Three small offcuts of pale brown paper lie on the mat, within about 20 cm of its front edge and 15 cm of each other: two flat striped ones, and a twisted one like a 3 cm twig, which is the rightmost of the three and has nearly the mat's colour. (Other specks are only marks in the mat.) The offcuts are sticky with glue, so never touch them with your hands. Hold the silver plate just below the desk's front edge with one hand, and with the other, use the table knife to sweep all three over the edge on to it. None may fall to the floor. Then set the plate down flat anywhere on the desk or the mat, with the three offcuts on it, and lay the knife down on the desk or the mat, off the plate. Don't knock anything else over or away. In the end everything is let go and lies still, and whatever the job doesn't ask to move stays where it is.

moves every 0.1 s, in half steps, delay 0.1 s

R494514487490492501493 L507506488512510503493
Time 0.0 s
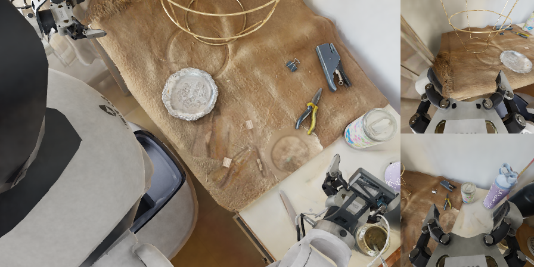C579 R590679268560526575579494439127e496699182 L443702373589525538539498408126e351664283

R490530473479486504493 L516512477524518507493
R493536464475486504489 L521518473525522508487
R492536465475486504492 L521516473528522507491
R491536464475486504489 L521516473528522507488
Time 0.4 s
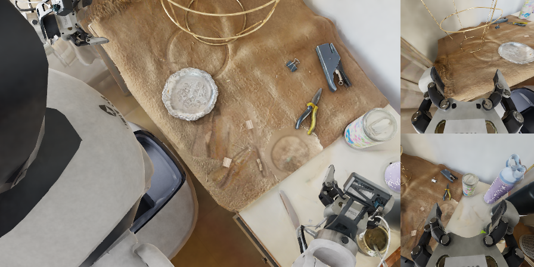C579 R588686263551539577586488450114e498695177 L446705368593523529525519405113e350664285

R492536463475484504492 L521516473526520506492
R493536464475484504489 L521516473526520506488
R493536464475486504492 L521516473525522508491
R491536464474484505489 L521516473527522509487
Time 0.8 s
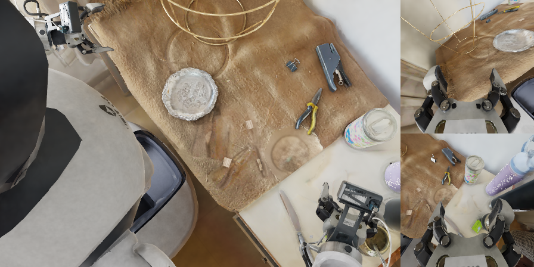C579 R585693256540554574591482463101e501689171 L450708362595524519508539408098e348664289

R491536464474484505492 L521516473528522507491
R491536464475486504489 L520516470528522507488
R490536466475484504492 L522516471528522507492
R490536466475484504489 L522514471526522506488
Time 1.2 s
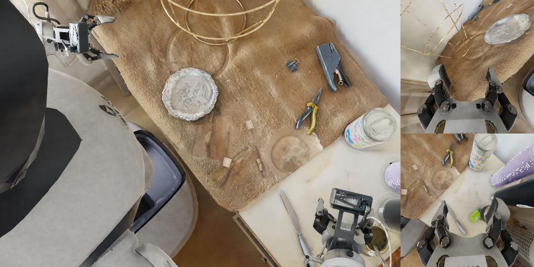C579 R583700250530569566595480478088e505683166 L454712356596527509491558419084e346664295

R491536464475484504492 L521514473526522506491
R490536466475484504489e523442469 L519516472528524507487
R491536464474484505492e524436468 L520516470528524507491
R487538462472484504489 L522514471528522507488
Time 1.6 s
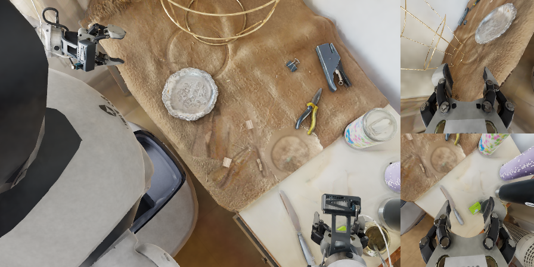C579 R581707243520580556598480494075e509674161 L457715350595532500475573436069e345664301

R489538463475484504492 L522514471528522507492
R488536465475484504489e524450486 L522512471528522507488
R488538465474484505492e526442487 L522512471528522507492
R488538465474482505489 L522512471526522506488
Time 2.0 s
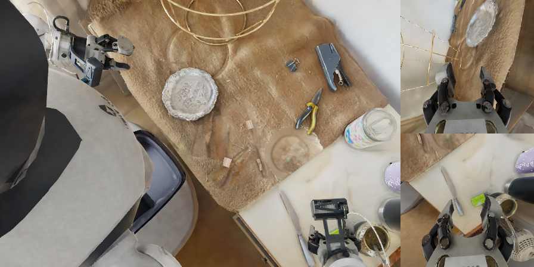C579 R578715236511591540598483511060e514664159 L462720344591540492460583460053e344664308

R488536465474484505492 L522512471526522506491
R486538464474484505489 L522514471528522507487
R488536465474484505492 L523512469528524507491
R493524477485490503500e518466501 L514504480515514502495
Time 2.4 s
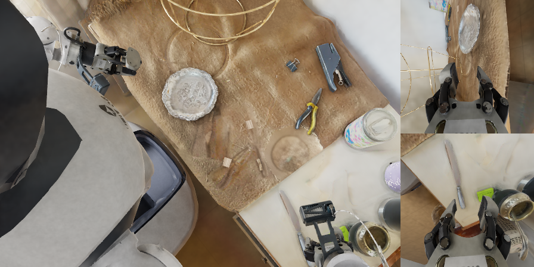C579 R576722230505597525596489524048e518657159 L465723338587547487451586483040e344665314

R493520480487492502492e516466500 L512504484512512503492
R493522477482490503493 L513510482518514506492
R493522480482490503500 L516506481519514504495e501490549
R496514486490494501500 L510502487509508501500e498486547
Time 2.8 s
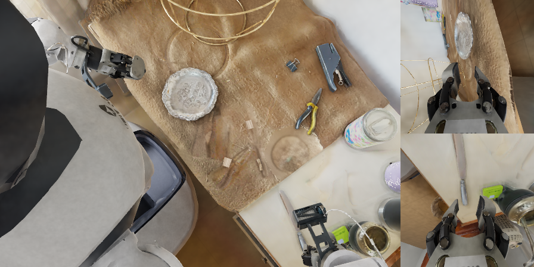C579 R575725227502599516595493530041e521653159 L467725336585551486448585496032e344665319

R496512486493496500493 L505504487506508501492
R495512488492494502493 L506504490508508502492
R495512488492494502495 L508504491510508503495e503490539
R497512489493496500500 L507502492508506502500e503486546
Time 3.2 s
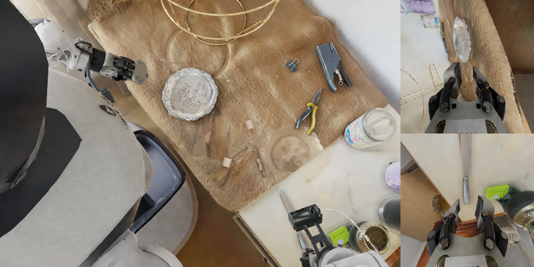C579 R574727225501599511594495534035e523651160 L468726334583553485447584503025e345663326

R497512489492496502500 L504504489506506501500
R497510489492496502500 L506504490506506501500
R497510489493496500500 L508502491508506502500e506488541
R497508494 L506500494504504500500e506482545
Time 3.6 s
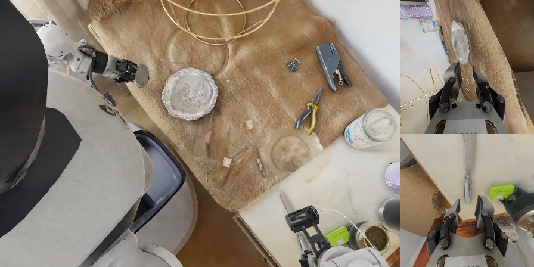C579 R574729223500600506593497537034e524650161 L469727333582555485445583510025e345661332

R498504496 L501500494
hold
Re503490502
Re503490502
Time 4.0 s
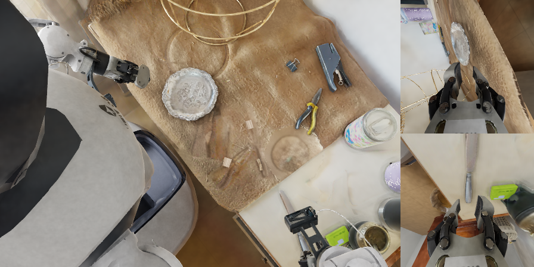C579 R573729222500600506593498537034e525649161 L469727332582555484446583511025e346660336

hold
hold
hold
hold
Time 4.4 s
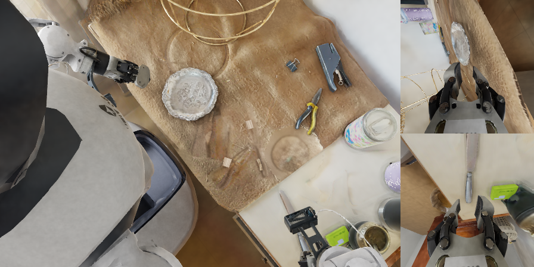C579 R573730222500600505593498537034e525649161 L469726332582555484446583511025e346660336

hold
hold
hold
R502518501 L512520495
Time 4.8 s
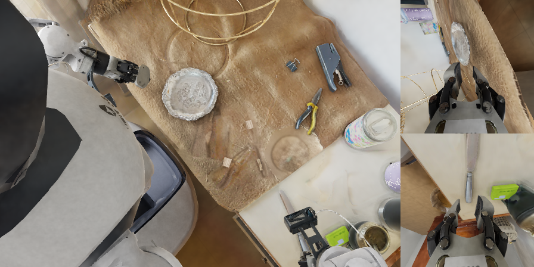C579 R573729222500600506593498537034e525648161 L469726332582555484446583511025e347661336

R504538498 L525538494
R500538493 L533538491e532538521
R497526494 L533530491e532530528
R498512496 L521518492
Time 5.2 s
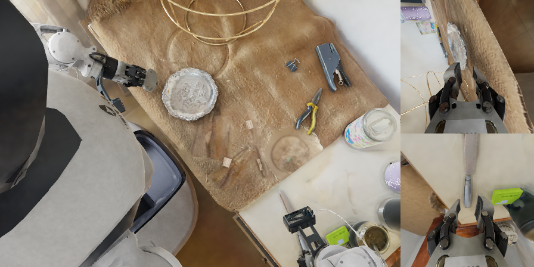C579 R574735223500600506593497537034e527647162 L475733331582555484446584510025e351666338

R499512495 L519508495
R499512497 L521502496
R499512497 L521500496e520506526
R499508497 L514500496e516498532
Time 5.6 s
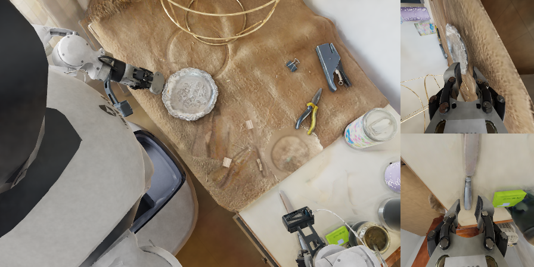C579 R574737223500600506593497537034e527647163 L479734330582555484446584510025e354670340

R499508495499502502495 L509504496502502501493
R499510497499502502495 L512504495502502501493
R499510497 L513506498500500500495
R499508497 L508504498e510500518
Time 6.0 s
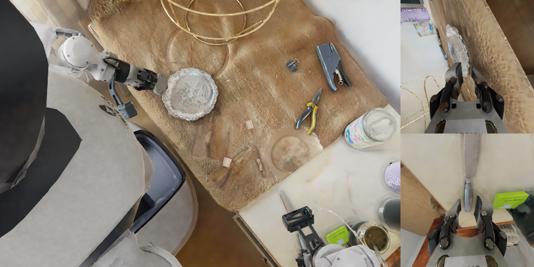C579 R574738223500600506593498537030e528646163 L481735330582555484446583511018e356670343

R499506495 L504506498500500500490e510496522
R499506495 L504510498502502501491
R499504497500500500470 L504508498500502500487
R499504497500500500470 L503502499500500500492
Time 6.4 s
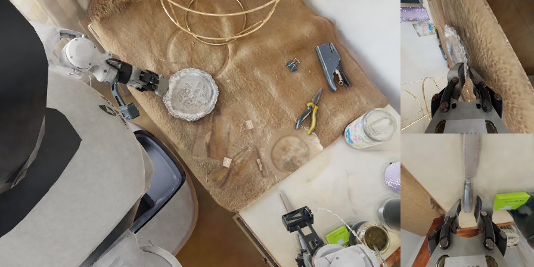C579 R574739222500600506593498537016e528646164 L482736329582555483446583511005e358670345

R499502497499502502484
R498502496499502502485
R498502496500500500485
hold
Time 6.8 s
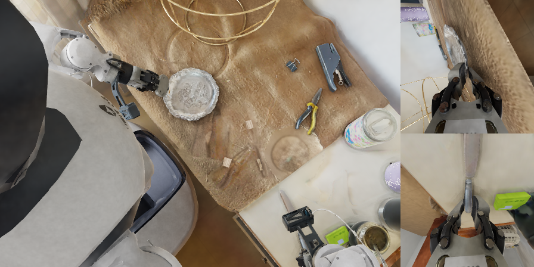C579 R574739222500600506593498537016e528646163 L482736329582555484446583511005e358670345

hold
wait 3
R498478499 L498472499
R497456501 L496442500
R493456519501510498490 L469450505
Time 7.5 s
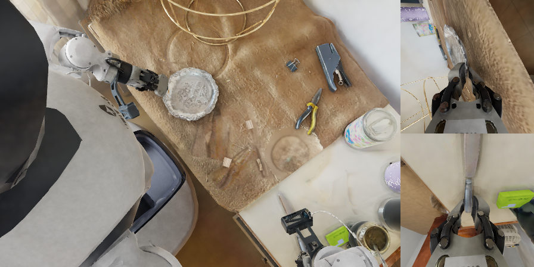C579 R573736221499600504593500537016e527647163 L482731329581556484445583510005e356667347

R483470529501518498490 L441474510
R478480526503518499490 L431492511
R478488526503518499490 L432496509
R475494527501518498490 L428500509
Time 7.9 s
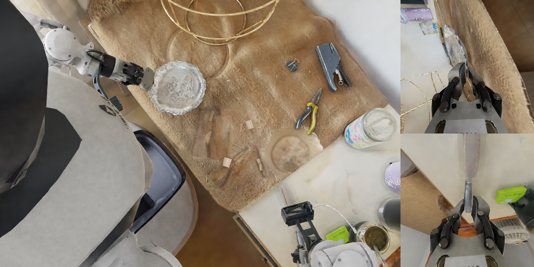C579 R569732226500600505597499522016e526648162 L470727331582555484446584511005e352652351

R472496528500518500490 L425504509
R480498518500510500490 L450504506
R482498519500510500490 L450506503e526436543
R475498523500518500490 L438502508
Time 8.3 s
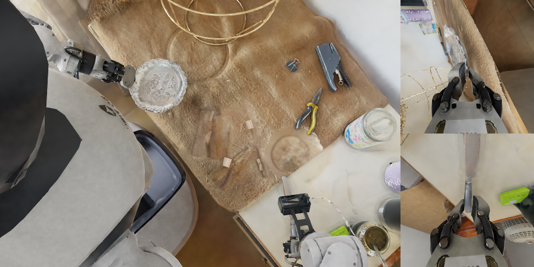C579 R565732229501600505599498511016e527647162 L459727334583554485447584510005e350639356

R470498527500520500490 L423508506
R480498518500510500490 L449508496e435498425
R478498517499510502490 L447506515e412514370
R473498522499518502490 L440498511
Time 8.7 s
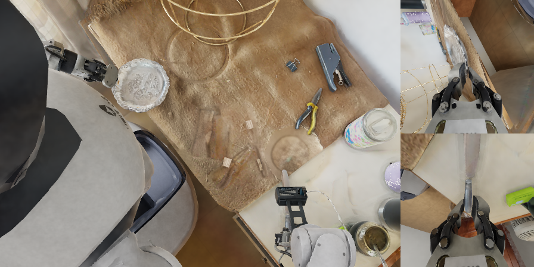C579 R560732233501600505600499499016e528646163 L446728333581555481446583512005e346632348

R470498527500518500490 L428502516
R481498517500510500490 L455500513e465518378
R478498517500510500490 L455500513e483516395
R475500523500518500490 L442498508
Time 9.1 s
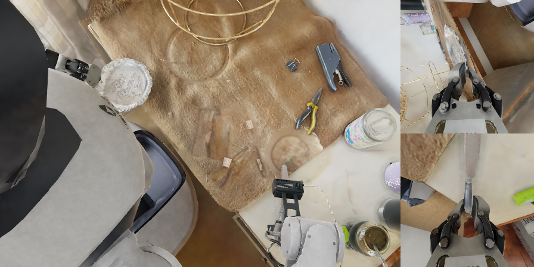C579 R555732237502600504599498487016e530645165 L434728333581555482446583511005e336636321

R469500528499518502490 L429502507
R480498518500510500490 L453502505e504516414
R480498518500510500490 L453504505e506512434
R473500522500518500490 L441502505
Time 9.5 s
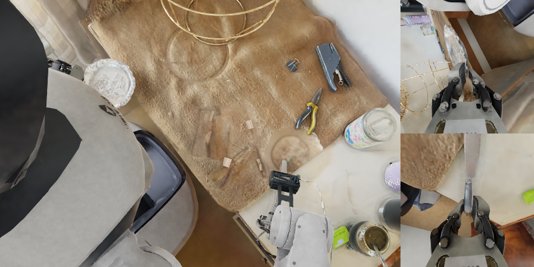C579 R551732241502600504597499475016e533643168 L423728333582555483446583511005e336638303

R469498526500520500490 L426508503
R479498516502510501490 L452506502e512514452
R473498522500514500490 L475532504e515542467
R463500532500526500490e529476533 L487556506
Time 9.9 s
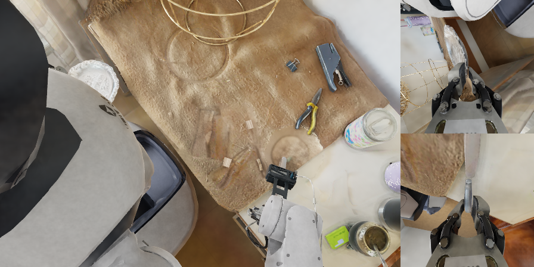C579 R546732244503600503592498462016e536641171 L413731333581556483445583511005e338640296

R470498524500514500490 L492544502
R472498521500516500490 L499546502
R462498529500526500490 L501560503e516560500
R468498523500516500490 L502546501e515548497
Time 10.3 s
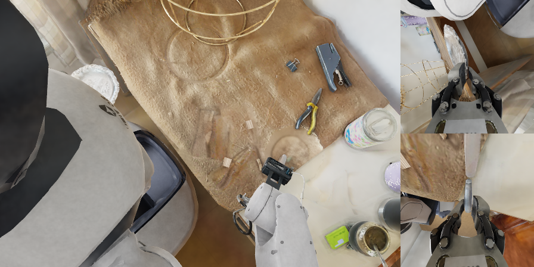C579 R538732250503600502584499446016e541638177 L411744333581556483445583511005e340650296

R465498524500516500490 L527530505501502498496
R455498529500528500490 L549530508
R444498532500528500490e530490552 L568516510499506497496
R443500529499526502490e534458573 L576504509499508497496e499522548
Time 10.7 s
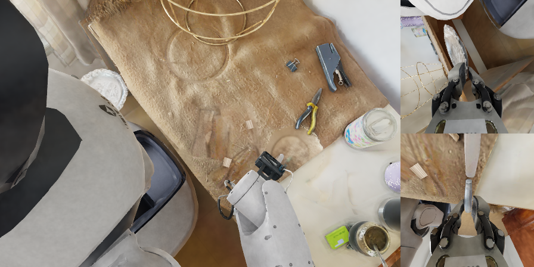C579 R529732255503600502573499431016e545636185 L419749334581556482445583511005e342657298

R465500516500514500490 L554496506501506498496e492502549
R470500512498516496490 L551496500500506500496
R450500517498526499490e522440594 L562498501498506499496
R465498512498518496490e514456575 L553494505500506496496e498506555
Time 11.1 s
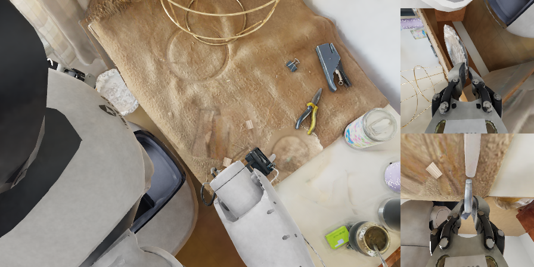C579 R520733259502600502562500421016e550630197 L430749336580556479445583513005e342660306

R454500510498520496490e512488563 L553496496502508497496e497498565
R438502515498526499490 L559500482500510500496
R452500511499514502490 L547496483498508499496
R453500512501512503490e505496551 L539494481499508497496e502498548
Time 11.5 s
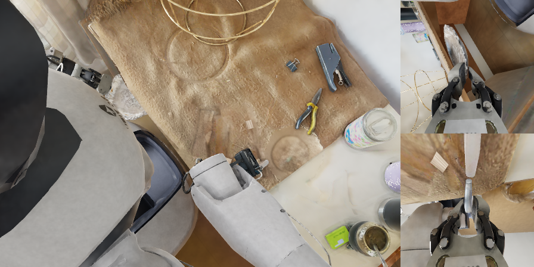C579 R511733260503600499549498413016e552628210 L440749334579556475447583516005e343662315

R452500514500518500490e503480574 L536498475500508500496e502494557
R457500507499516497490 L534498469498510499496
R474500505501508498490 L520498482
R474498505502506501490e493472552 L519498488e504492541
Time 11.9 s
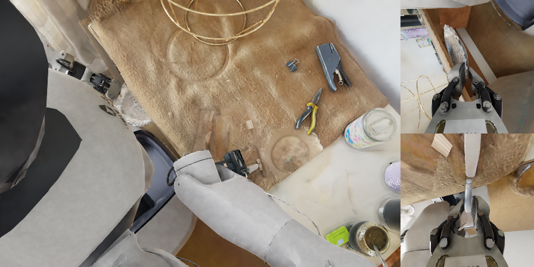C579 R503733262503600499538498407016e552627221 L446749330578555472448583518005e344662322

R473498507502508501490e489462563 L518498485500504500496e504486553
R482498503498506499490 L517498480500508500496
R485500503498506499490 L515498486
R485500505500506500490e488480540 L512498491e507492539
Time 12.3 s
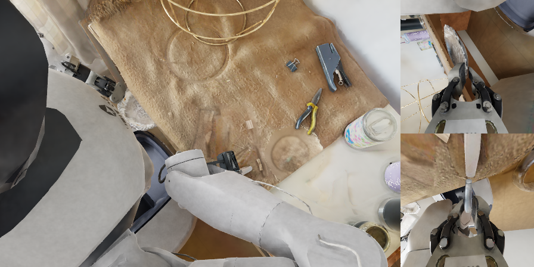C579 R499734263503600499531498405016e551623229 L449749327577556470448583520005e345661329

R485500505e485474542 L511498493e507486551
R492498502499502497490 L507498488500506500496
R489498503500504500490 L510496487
R485498505500504500490 L511498493
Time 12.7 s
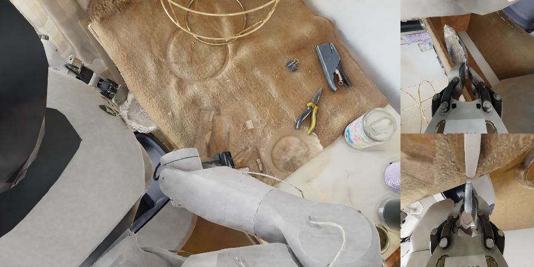C579 R496734263503600499528498404016e549620236 L451749326577556469448583521005e346660336

R489500503e486480531 L507498495e511490541
R494500503e486478524 L504498498e511486541
L500498496
L502496497
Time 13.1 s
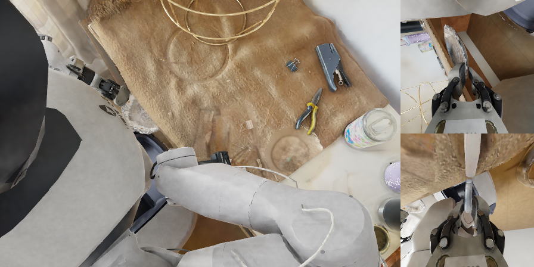C579 R495734264503600499527498404016e548619239 L451749325577556469448583521005e347659339

L503496499
hold
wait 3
R500512500
R500526500
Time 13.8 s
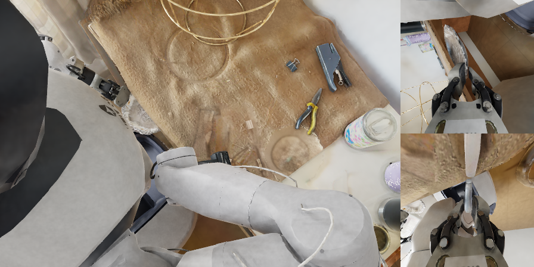C579 R495734264503600499527498404016e547619240 L452749325577556469448583521005e347659339

R494522515499498502490
R488512532499494502490e476490553
R485504545502488501490e467476560
R490500545501484498490
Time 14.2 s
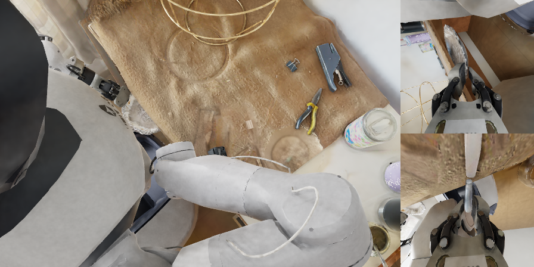C579 R493738269502600499531498405016e545620247 L452748325577556469448583521005e347659339

R487500546500484500490
R483500545501484503490
R481500544501484503490e465482544
R481500544499486502490e459476550
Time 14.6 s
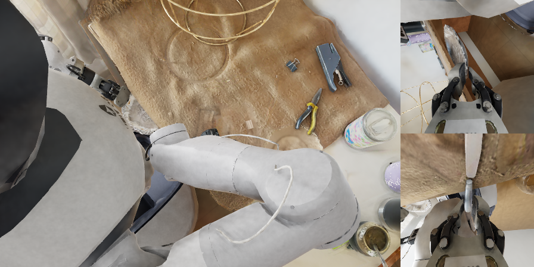C579 R489738277500600498542498409016e540618255 L452748325577556469448583521005e347659339

R485500545501484498490
R484498544502484501490
R484498532499476502490
R490500524500468500490e468482527
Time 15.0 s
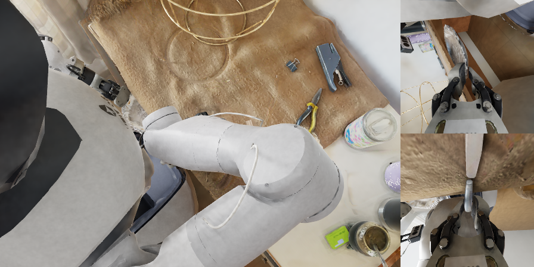C579 R486737285500600498554498416016e534615262 L452748325577556469448583521005e347659339

R495500513500464500490e468476523
R510500503500462500490
R512500500500464500490
R510500499498464499490e481482509
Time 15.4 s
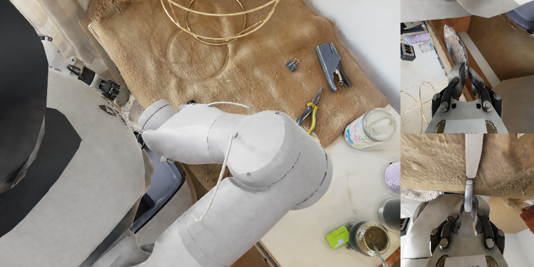C579 R486737287499600498575499434016e529613265 L452748325577556469448583521005e347659339

R509500501498462499490e477480512
R511502502501462498490
R509502501500464500490
R507500500498462499490
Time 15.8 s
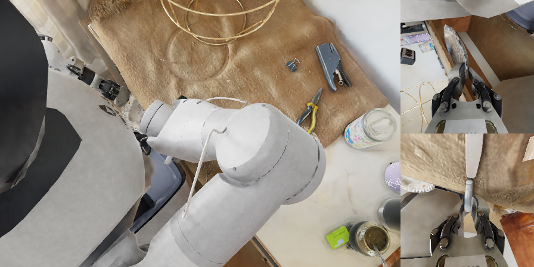C579 R487738287500600497591499458016e526610267 L452748325577556469448583521005e347659339

R510500503498462499490
R510500503498462499490e495498501
R510500503499464497490e500500500
R502500504500464500490
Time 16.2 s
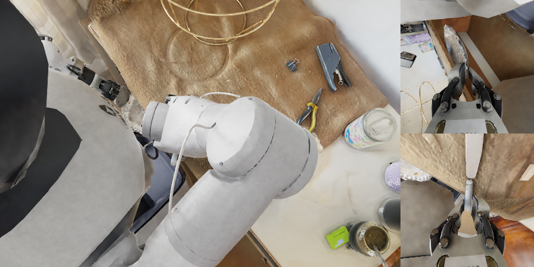C579 R489738288502600496599498485016e523608268 L452748325577556469448583521005e347659339

R501500505499462502490
R509500505500462500490
R509500505501462498490e505504499
R508500502499462497490e511510497
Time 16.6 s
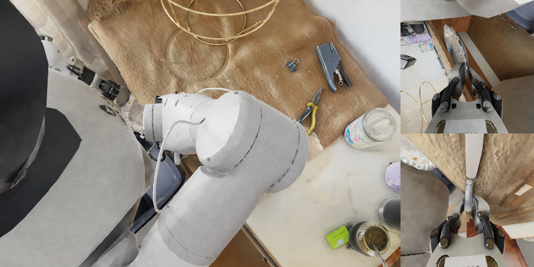C579 R491738289503600496599498515016e520607269 L452748325577556469448583521005e347659339

R500500504499464502490
R499500506499464502490
R506500506498464499490
R506500506499462497490e510510499
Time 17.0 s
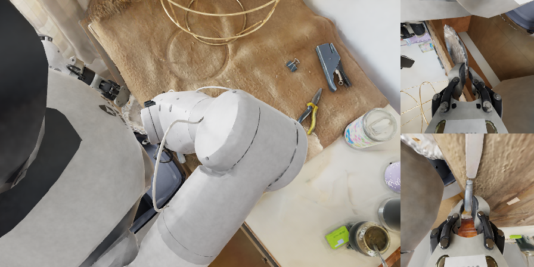C579 R490738290502600496591499541016e520607270 L452748325577556469448583521005e347659339

R506500506499462497490e519514495
R494500506499464502490
R503478499499488502490
R513456494500510500490e532478461
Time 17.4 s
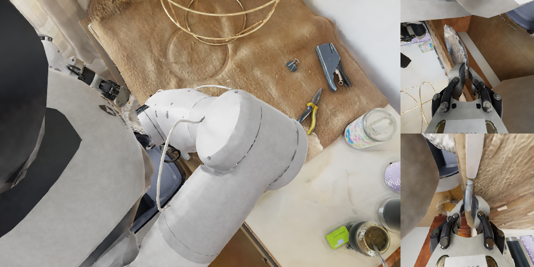C579 R492735290505600495581499558016e523607267 L452748325577556469448583521005e347659339

R522468485502526501490e546490453
R527488478502534501490
R533500471500538500490
R535500472500540500490
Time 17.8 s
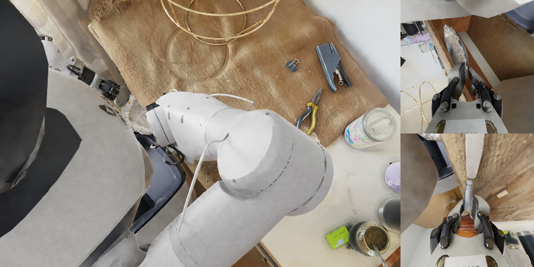C579 R497732287504600495592498540016e528605261 L452748325577556469448583521005e347659339

R533502471500540500490
R533502471502538501490
R533502471500538500490e541512450
R536500470500538500490
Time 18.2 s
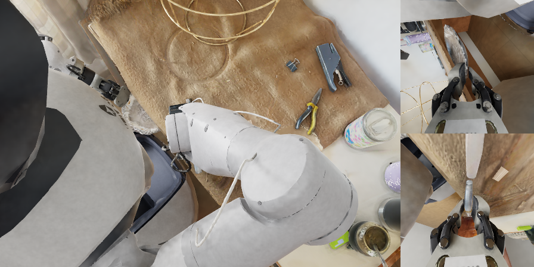C579 R505732281503600495599498512016e535606252 L452748325577556469448583521005e347659339

R532502470499538502490
R533502471499540502490
R535500472500540500490
R535500472500540500490
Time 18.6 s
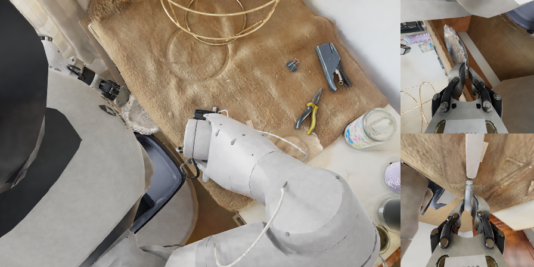C579 R511732275501600494599498483016e542608242 L452748325577556469448583521005e347659339

R533502471500538500490
R535502472501538498490
R535500472500540500490
R533500471500540500490e518514434
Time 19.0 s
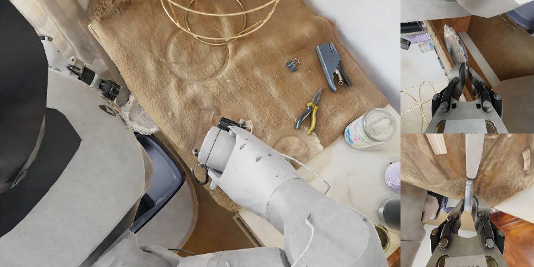C579 R518732269499600494590498456016e546610231 L452748325577556469448583521005e347659339

R535500472500538500490
R532502473502538501490
R533502475501536498490
R528500479500530500490
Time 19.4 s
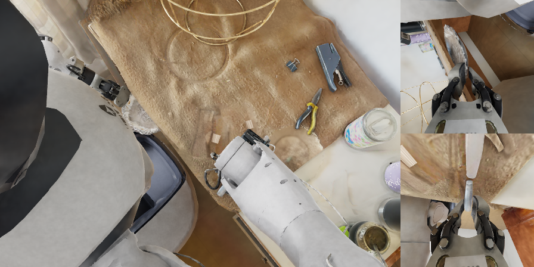C579 R525732264498600495575498433016e548612220 L452748325577556469448583521005e347659339

R523500484500524500490e497492477
R517500491501514498490e495486497
R514500492501510498490
R512500491500512500490
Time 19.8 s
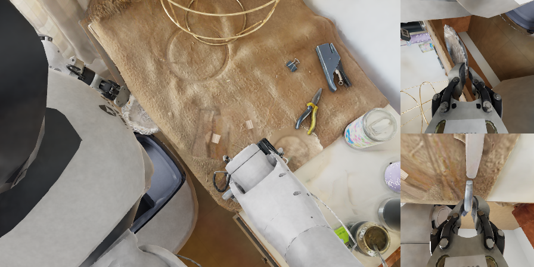C579 R528732261497600496566499425016e548611215 L452748325577556469448583521005e347659339

R512500488500514500490
R512500491500514500490
R512502491500514500490e495488501
R515502490499512497490e493484505
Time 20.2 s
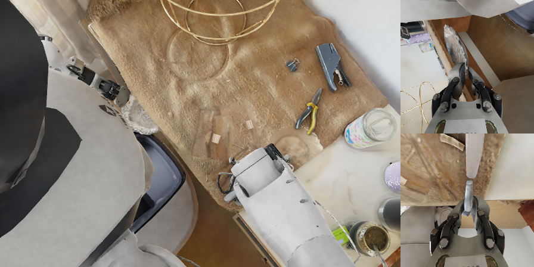C579 R530732260495600496558500418016e548611212 L452748325577556469448583521005e347659339

R514500492499506497490
R504500498
hold
hold
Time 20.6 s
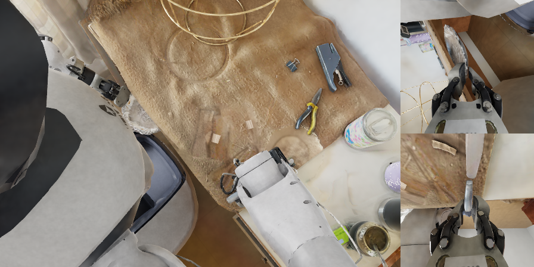C579 R531732259496600496556499417016e548610214 L452748325577556469448583521005e347659339

hold
R477500519500514500490
R454500538497526501490
R449502540499520502490e506512545
R449502540500520500490e501502558
R446500540498524499490
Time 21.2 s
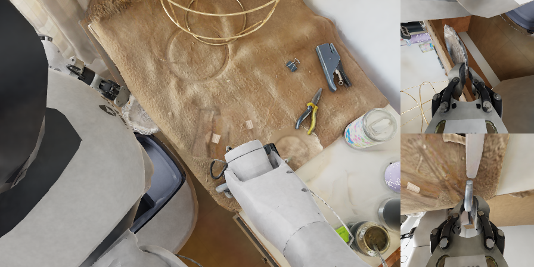C579 R523733266496600495538497407016e549613220 L452748325577556469448583521005e347659339

R450502538499518502490
R449502540499518502490e490498564
R446502545500526500490e483492576
R457500537498520499490
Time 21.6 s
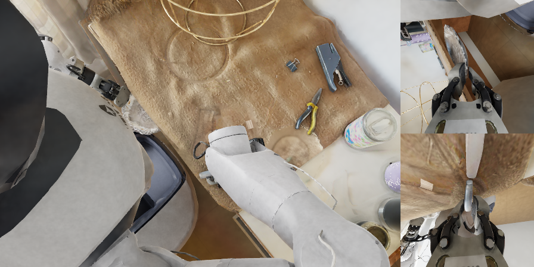C579 R511733274494600495520497402016e548614231 L452748325577556469448583521005e347659339

R455500536498520499490
R449502547500526500490
R452502539500520500490
R453502540500520500490
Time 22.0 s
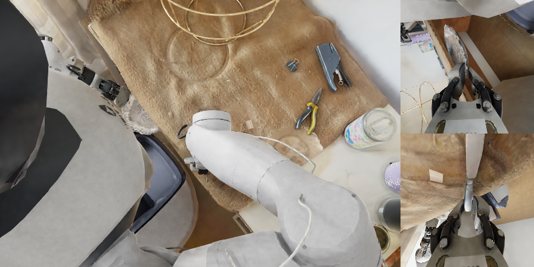C579 R502733282493600495502495400016e544614243 L452748325577556469448583521005e347659339

R446500545499524502490e470500563
R452500542500520500490e468496558
R455500541499522497490
R449502544498526499490
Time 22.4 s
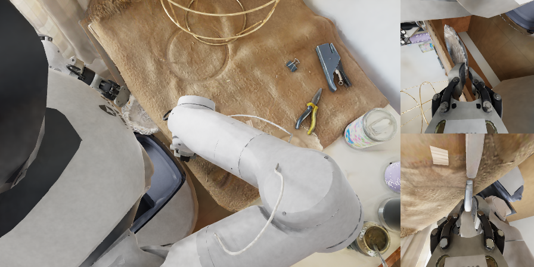C579 R492733290492600495483494402016e539615254 L452748325577556469448583521005e347659339

R452502539499520502490
R454506538499520502490
R451512541500524500490
R466520526500512500490
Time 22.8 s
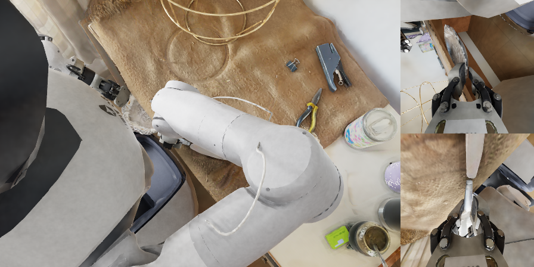C579 R483734298492600496466493406016e536619261 L452748325577556469448583521005e347659339

R484526507
R499518502500486500490
R502506501499472502490
R502500497501464503490
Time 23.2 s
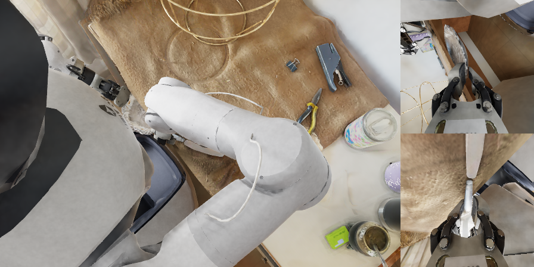C579 R481737299491599494476492403016e534623264 L452748325577556469448583521005e347659339

R505500491502462501490
R505502484500462500490
R503502483498462499490e479472513
R504500481498462499490e472466516
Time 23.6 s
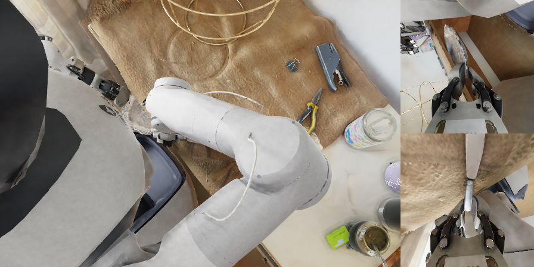C579 R482738297491599493503493400016e533621265 L452748325577556469448583521005e347659339

R508500482501462498490
R511500481500462500490
R507500481497462501490e484480507
R510500483498464499490e482476508
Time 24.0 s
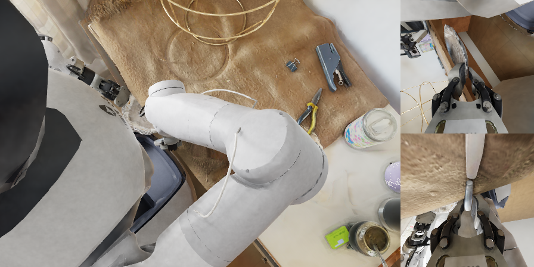C579 R483738294493599491531494405016e530617266 L452748325577556469448583521005e347659339

R513500482499462497490
R512500484500462500490
R511500485499462502490
R513500486497462501490e482482508
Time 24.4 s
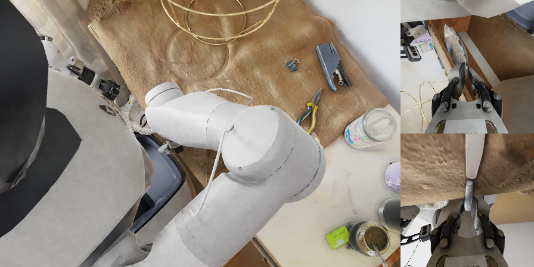C579 R486738291496599490557494418016e528614267 L452748325577556469448583521005e347659339

R512500488498462499490e475476511
R514500492499462497490
R512500491500462500490
R511500493500462500490
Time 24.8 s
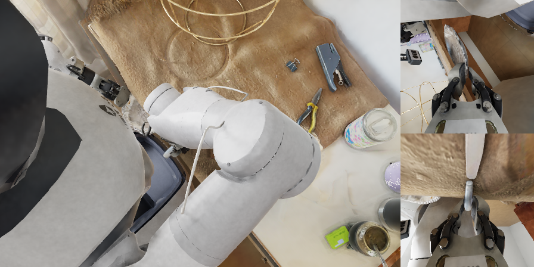C579 R488737290499599489578494437016e525611268 L452748325577556469448583521005e347659339

R511500493498464499490
R510500494498462499490
R512500495498462499490
R513500498498462499490
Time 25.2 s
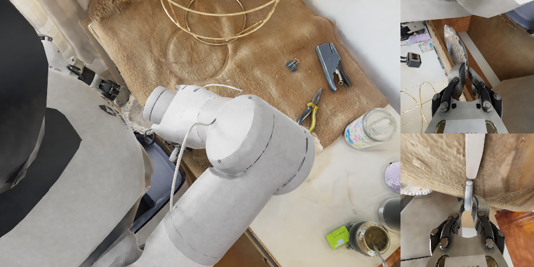C579 R490737289502599489592494461016e523610269 L452748325577556469448583521005e347659339

R514500499498462499490e503502499
R515500502500462500490e509506496
R508500502499464502490
R509500501500464500490
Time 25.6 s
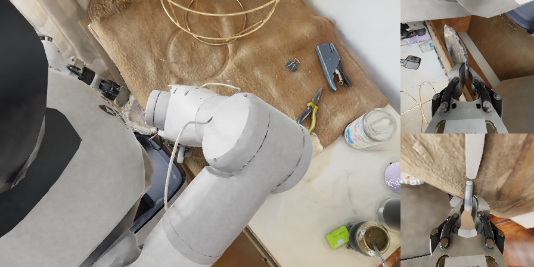C579 R493737290505599490600494492016e522609270 L452748325577556469448583521005e347659339

R512500503500464500490e500500500
R510500499498464499490e507506500
R499502502497466501490
R492500502499466502490
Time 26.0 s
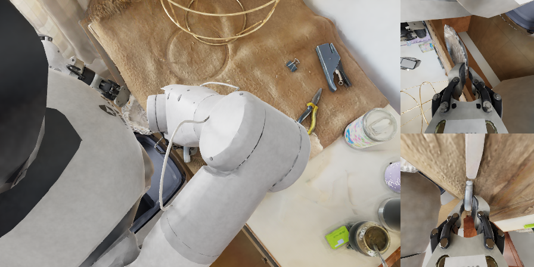C579 R495738291508599491598494518016e521609270 L452748325577556469448583521005e347659339

R492500502500466500490e501506503
R490500497499466497490e507510500
R482500494499468502490
R482500494497468501490
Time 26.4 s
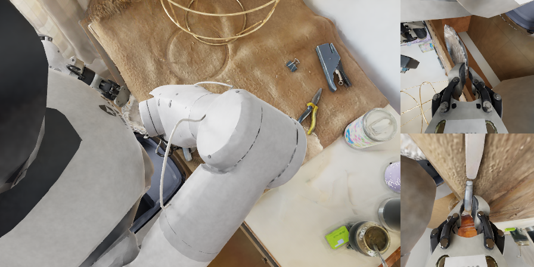C579 R493738291510599493592493539016e520609271 L452748325577556469448583521005e347659339

R489500496498468499490
R489500496500470500490e510512499
R491500495500474500490e521516496
R487478495499488502490
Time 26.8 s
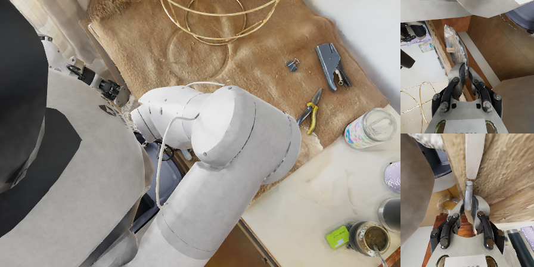C579 R492738291513599495581493558016e519609271 L452748325577556469448583521005e347659339

R492456498
R498466503e517486480
R499488502e515502490
R495500497
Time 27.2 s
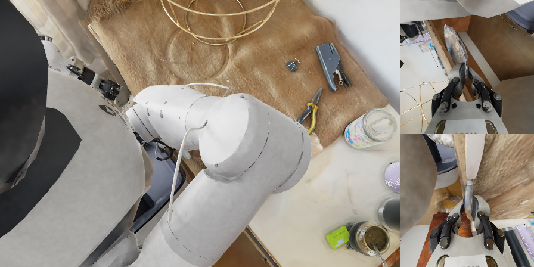C579 R491732291513599495581493559016e521607269 L452748325577556469448583521005e347659339

hold
hold
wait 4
R520500486500516500490
R539500472500532500490
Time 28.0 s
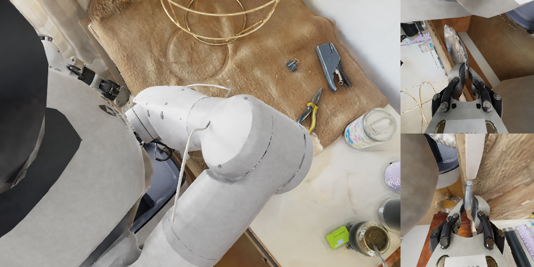C579 R492732290512599495583493556016e524607267 L452748325577556469448583521005e347659339

R550502462497538501490
R548502461497540501490
R550502462498540499490
R549502464500538500490
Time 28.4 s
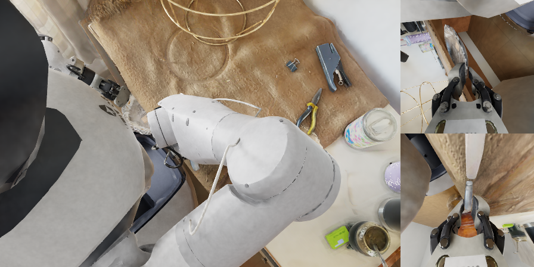C579 R502732282509599490595494530016e532608258 L452748325577556469448583521005e347659339

R549500464500540500490e545508443
R548500461498540499490e543510439
R547502460497540501490
R547502460497540501490
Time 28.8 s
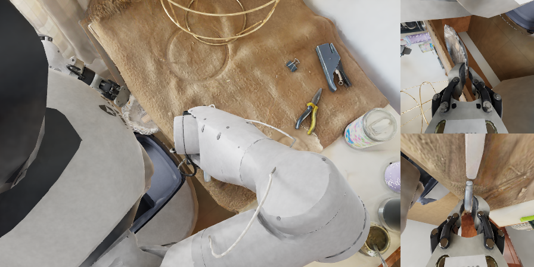C579 R511732275506599488600494502016e540609247 L452748325577556469448583521005e347659339

R550502462500540500490
R549502464500540500490
R548500461498540499490
R549500464499540497490
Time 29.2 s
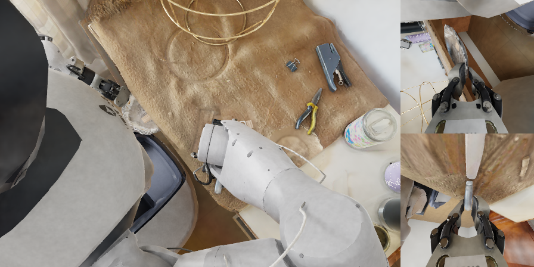C579 R520732267502599486596494474016e545610234 L452748325577556469448583521005e347659339

R551500465501540498490
R551500465500540500490
R551500465498540499490
R552500466498540499490e507512432
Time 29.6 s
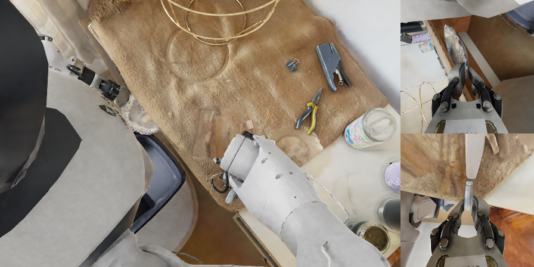C579 R530732259499599485585493448016e548611222 L452748325577556469448583521005e347659339

R545508471500534500490e507516444
R535516476500528500490
R520522486500514500490
R509528493
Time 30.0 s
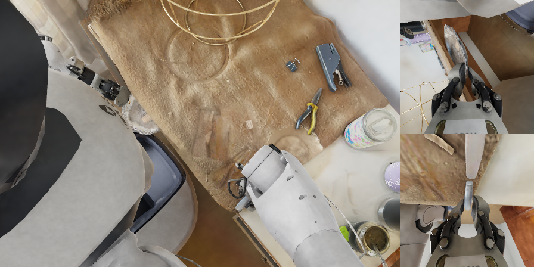C579 R537735255496599486574493433016e549614215 L452748325577556469448583521005e347659339

R479518516500506500490
R458506536498512499490
R447500550499514502490
R445502554501516503490
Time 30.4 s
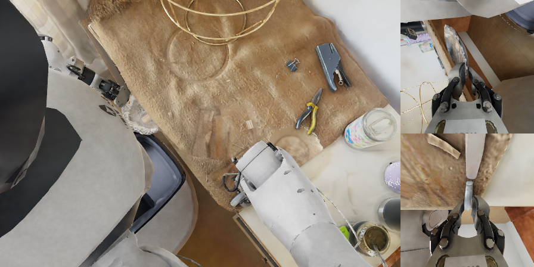C579 R529737262495599485567493426016e550618220 L452748325577556469448583521005e347659339

R462502541502512501490e499502546
R464500542502512501490e495496553
R466500547498518499490
R469500542500514500490
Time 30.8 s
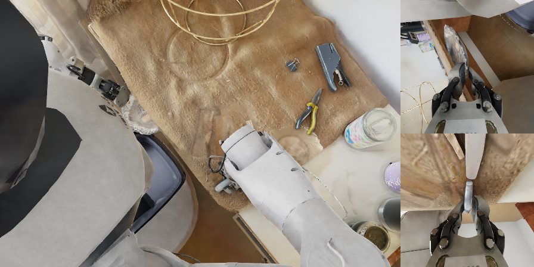C579 R521737269493599486559493419016e550620227 L452748325577556469448583521005e347659339

R466500547500514500490e492502549
R462500557500520500490e486496564
R474500548501512498490
R476502549500512500490
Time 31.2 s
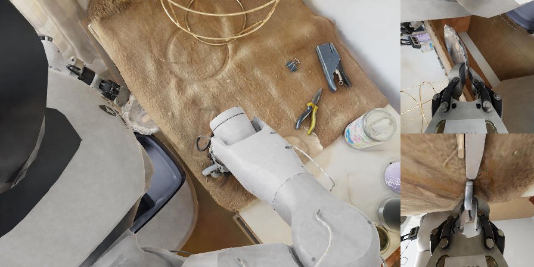C579 R514737278491599487549493413016e549621237 L452748325577556469448583521005e347659339

R468502558500518500490e477492563
R477500547503512499490e472478560
R492500533501496498490
R495502532498490499490
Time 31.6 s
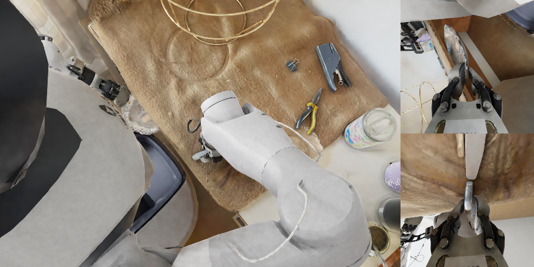C579 R509737287489599488544494410016e545620247 L452748325577556469448583521005e347659339

R492502530500480500490e464478553
R494500522500470500490e459466555
R505500512498466496490
R502500513499468497490
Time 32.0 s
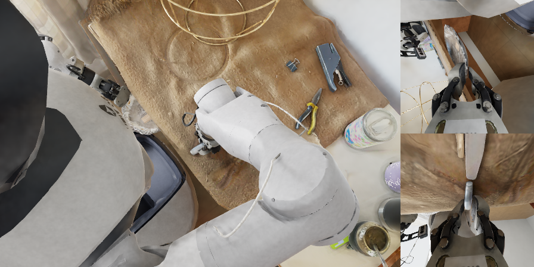C579 R507737292492599485561493421016e538616256 L452748325577556469448583521005e347659339

R497500512500468500490e457474542
R497500512500466500490e451470543
R505500512499466497490
R500500512499468497490
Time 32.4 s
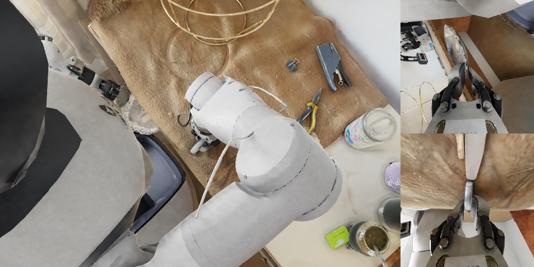C579 R506737294495598483578494438016e531613263 L452748325577556469448583521005e347659339

R496500511500468500490
R491500511500466500490
R491500511499468497490
R489498510498470499490
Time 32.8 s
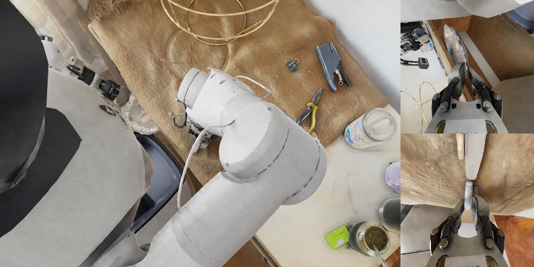C579 R504738296500598482592493462016e526612268 L452748325577556469448583521005e347659339

R488498512500470500490
R488500512500468500490
R491500507500482500490e501508503
R493498505500484500490e507510500
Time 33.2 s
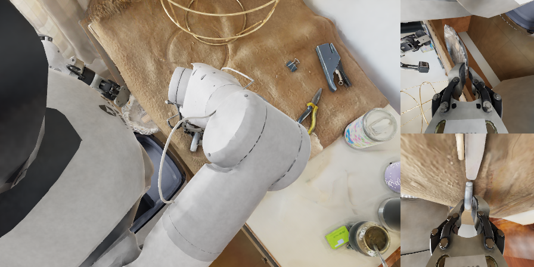C579 R502737298503598482597493478016e522611271 L452748325577556469448583521005e347659339

R488500505499478502490
R485500505499482502490
R488500505500482500490
R488500505500476500490
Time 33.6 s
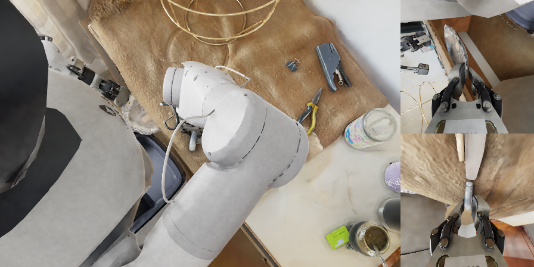C579 R500738299505598482599494491015e522613271 L452748325577556469448583521005e347659339

R489498503500480500490e503508502
R495498501500490500490e511510497
R496500500
hold
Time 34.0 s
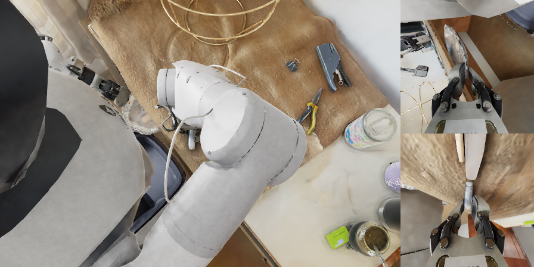C579 R499737299507598483600493501015e521613272 L452748325577556469448583521005e347659339

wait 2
R487500499498494499490
R475500499498486499490
R468500500498482499490
R469500498497482501490e498512508
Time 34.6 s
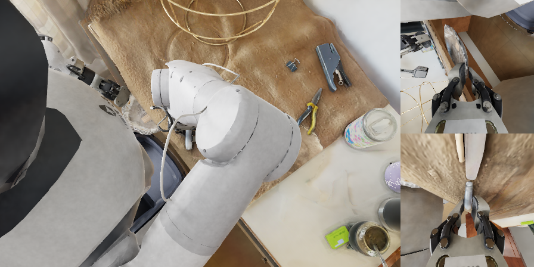C579 R495737299508598482599493508015e520614274 L452748325577556469448583521005e347659339

R473500498499480502490e501514505
R472500497499480502490
R479500497500476500490
R482500499500470500490
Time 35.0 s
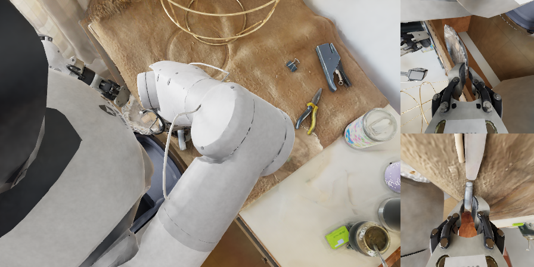C579 R490737299511598483597494524015e518615275 L452748325577556469448583521005e347659339

R489500498498470499490e498508503
R489500498498470499490e503512502
R486500496499478502490
R489500496500480500490
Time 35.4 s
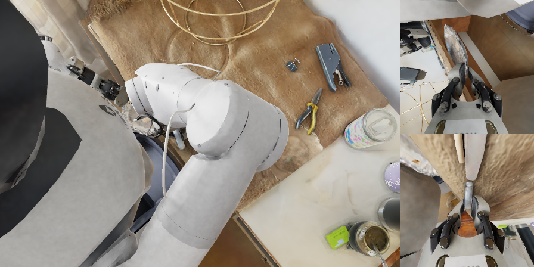C579 R488737299514598485590494543015e517616276 L452748325577556469448583521005e347659339

R492500498500480500490
R492500498500480500490e506510501
R494500499500482500490e510512499
R487500495499486502490
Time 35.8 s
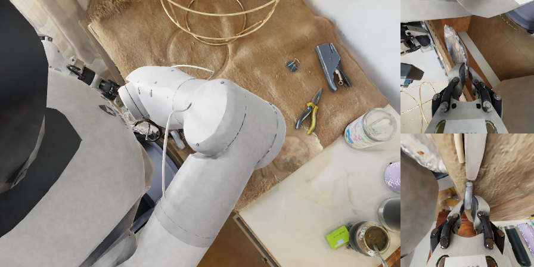C579 R487737298516598487583493555015e516616277 L452748325577556469448583521005e347659339

R486500492498488499490
R485500489498490499490
R499478495500492500490e517494487
R514456499e532480473
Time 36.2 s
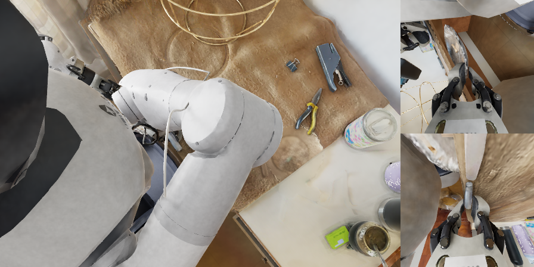C579 R485736297518598487578494562015e517616276 L452748325577556469448583521005e347659339

R539468504501498503490
R559490507500494504490
R565500503500496504490
R541500501
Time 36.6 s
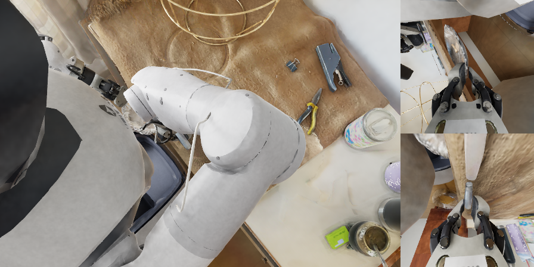C579 R494732297515598488576497565015e523613271 L452748325577556469448583521005e347659339

R533500503
R533500503499498502490
R536500505
R530500504502500501490
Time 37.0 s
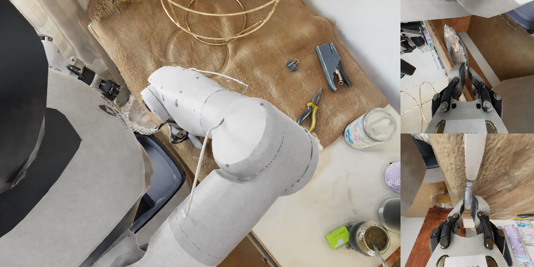C579 R500732297514598487576498565015e526612268 L452748325577556469448583521005e347659339

R523500504
R520500502
R518500501500498500490
R520500502
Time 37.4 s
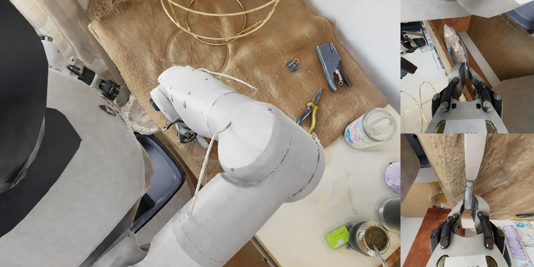C579 R504732298513598488575498566015e527612266 L452748325577556469448583521005e347659339

R519500504
R516500505
R510500503
R505500503
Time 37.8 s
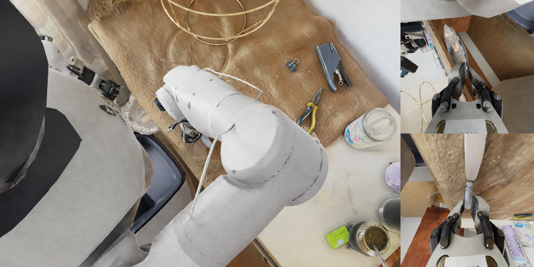C579 R506732298513598488575498566015e528611266 L452748325577556469448583521005e347659339

R503500502
R503500502
R503500502
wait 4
R500506500 L479500520500496500496
R500514500 L458500540500492500496
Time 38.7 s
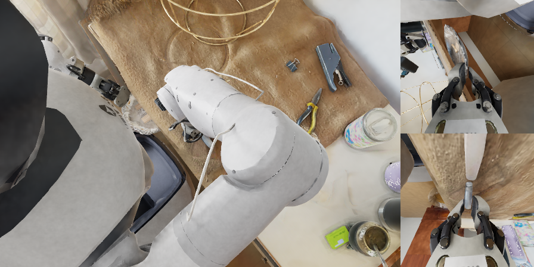C579 R507732298513598488575498566015e528612266 L451748326578555469449584520005e346657340

R498520499 L441506549499488502496
R498520499 L439504545499488502496e494452529
R499518497 L431506531501488503496e496448530
R499518497 L424506516501492503496
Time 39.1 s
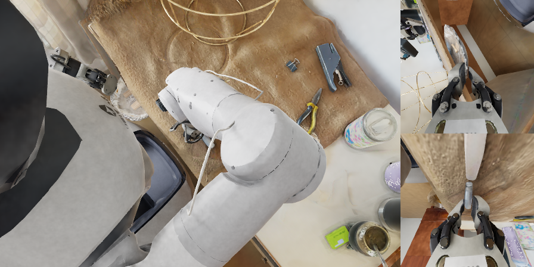C579 R507736298513598488575498566015e528614267 L437748335580555477448584516005e345649343

R498514499 L445506503
R498506499 L449504500501494503496
Re490492506 L439498497500492500496
Re487490506 L444504493e499474509
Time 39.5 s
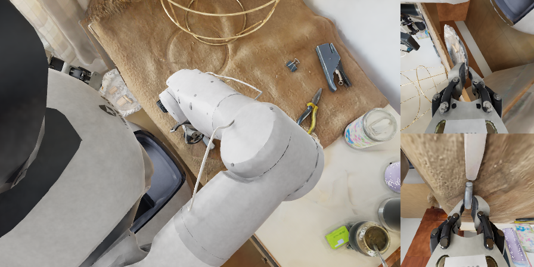C579 R507738298513598488575498566015e528615268 L428748335581555480447584513005e344643344

R499500497499498502519 L443504494501496503496e502476513
R499500497499498502519 L433502491
R498500499500500500515 L443506487499498502496
L456488495499496502496
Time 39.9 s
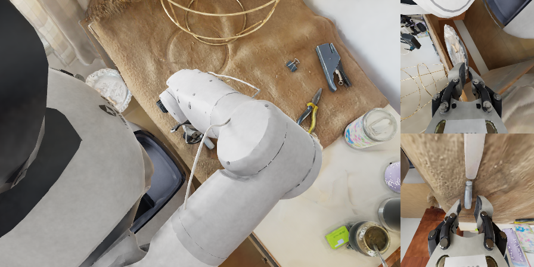C579 R507738298513598488575498566032e527614268 L417748334581555482446583512005e344637347

L456468495500494500496e507454523
R498478499 L469448493e601442647
R500454500 L486436492
R511438490500500500512 L499426490495506504496e687460672
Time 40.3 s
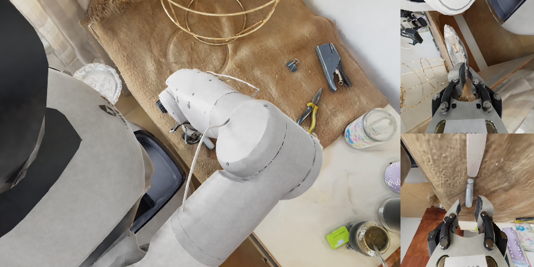C579 R507734298513598488575499567032e527610266 L413740336583554487448584512005e355630359

R520434477502500501512 L499424490494504506496e662460616
R527442470502500501526 L523452511495502504496e596466554
R529450466500500500521 L547484527496498502496
R530456464501500498512 L559496537501496498496
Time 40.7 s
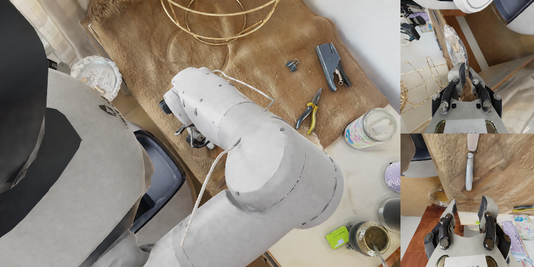C579 R511722292512599488575499567061e529602257 L417731338582556486445583509005e377624377

R519476479 L560496535501496498496
R506492494 L564498537501496498496e498482496
L563498535499496497496e482482492
L564496542502494497496
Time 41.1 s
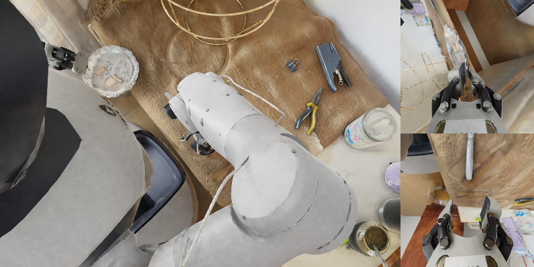C579 R514719289513599488575498566063e530598253 L429731346582556489444583506005e380622379

L565498543501496498496
L564498537501496498496e483496493
L559500534501496498496e464502486
L555496537502494497496
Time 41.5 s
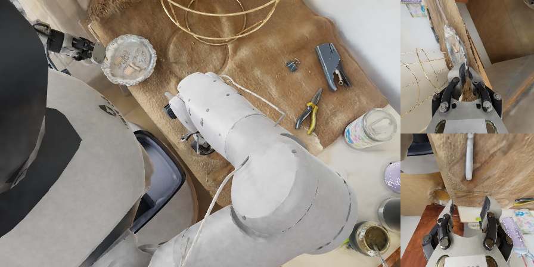C579 R514719289513599488575498566063e530598253 L441731353582557492444582504005e379621378

L548496533
L539498525501498498496
L526500520e472512488
L516508512e455522478
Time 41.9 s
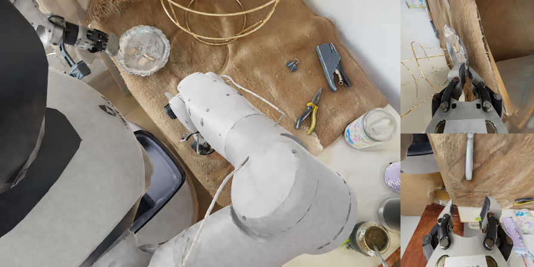C579 R514719289513599488575498566063e530598253 L448731358582556493444583504005e374623376

L515510514501496498496
L514510513
L509508508
L504508509
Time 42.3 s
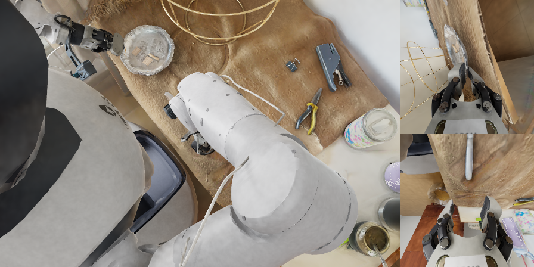C579 R514719289513599488575498566063e530598253 L451734359582556494444583503004e364629370

L502508508
L505508507
L504510505
L501508503
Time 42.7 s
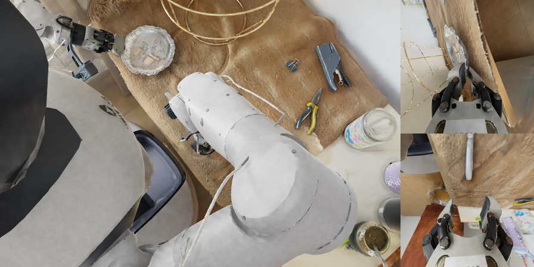C579 R514719289513599488575498566063e530598253 L451736360583556495445583503004e356635362

hold
hold
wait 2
L500492500500500500517
L500486500500500500517
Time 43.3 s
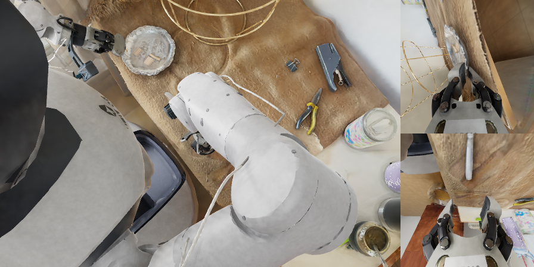C579 R514719289513599488575498566063e530598253 L451736360583555495445583503007e356635362

L482488499500500500514
L463494499
L448494493497502505511e415512411
L447480511501496503511e405512389
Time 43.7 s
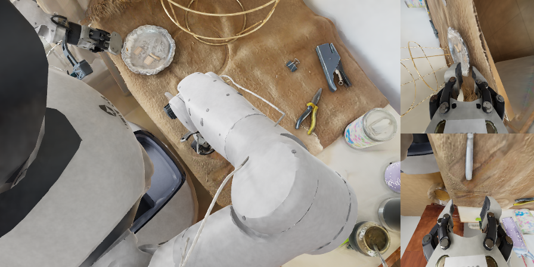C579 R514719289513599488575498566063e530598253 L445733359583556493444583503025e354631360

L471478513503496499507
L467462509501498498526
L451440504500500500525e431522341
L467456513503494499515e457518384
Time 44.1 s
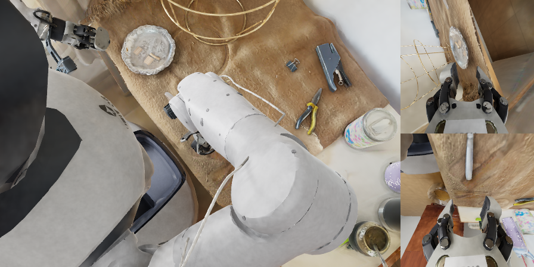C579 R514719289513599488575498566063e530598253 L436726359582557492443582503053e342633342

L495480516504494498500
L502496504
hold
hold
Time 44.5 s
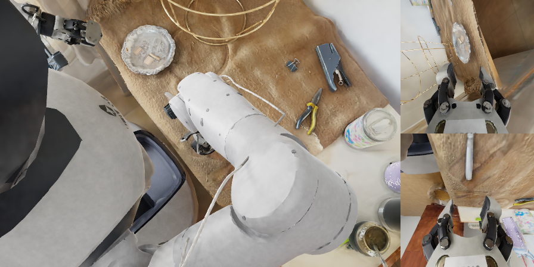C579 R514719289513599488575498566063e530598253 L435724361583556495444583503055e337634331

hold
hold
hold
hold
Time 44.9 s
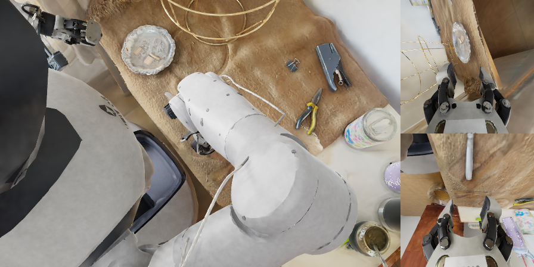C579 R514719289513599488575498566063e530598253 L435724361583556495444583503055e337634331

hold
hold
hold
hold
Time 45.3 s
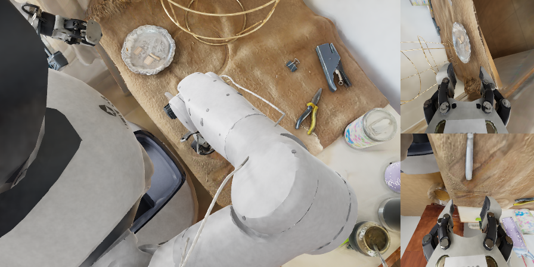C579 R514719289513599488575498566063e530598253 L436724361583556495444583503055e337634331

hold
hold
hold
hold
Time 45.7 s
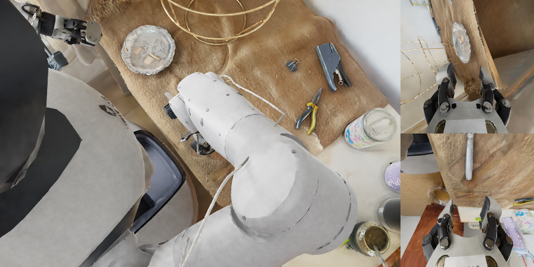C579 R514719289513599488575498566063e530598253 L436724361583556495444583503055e337634331

done
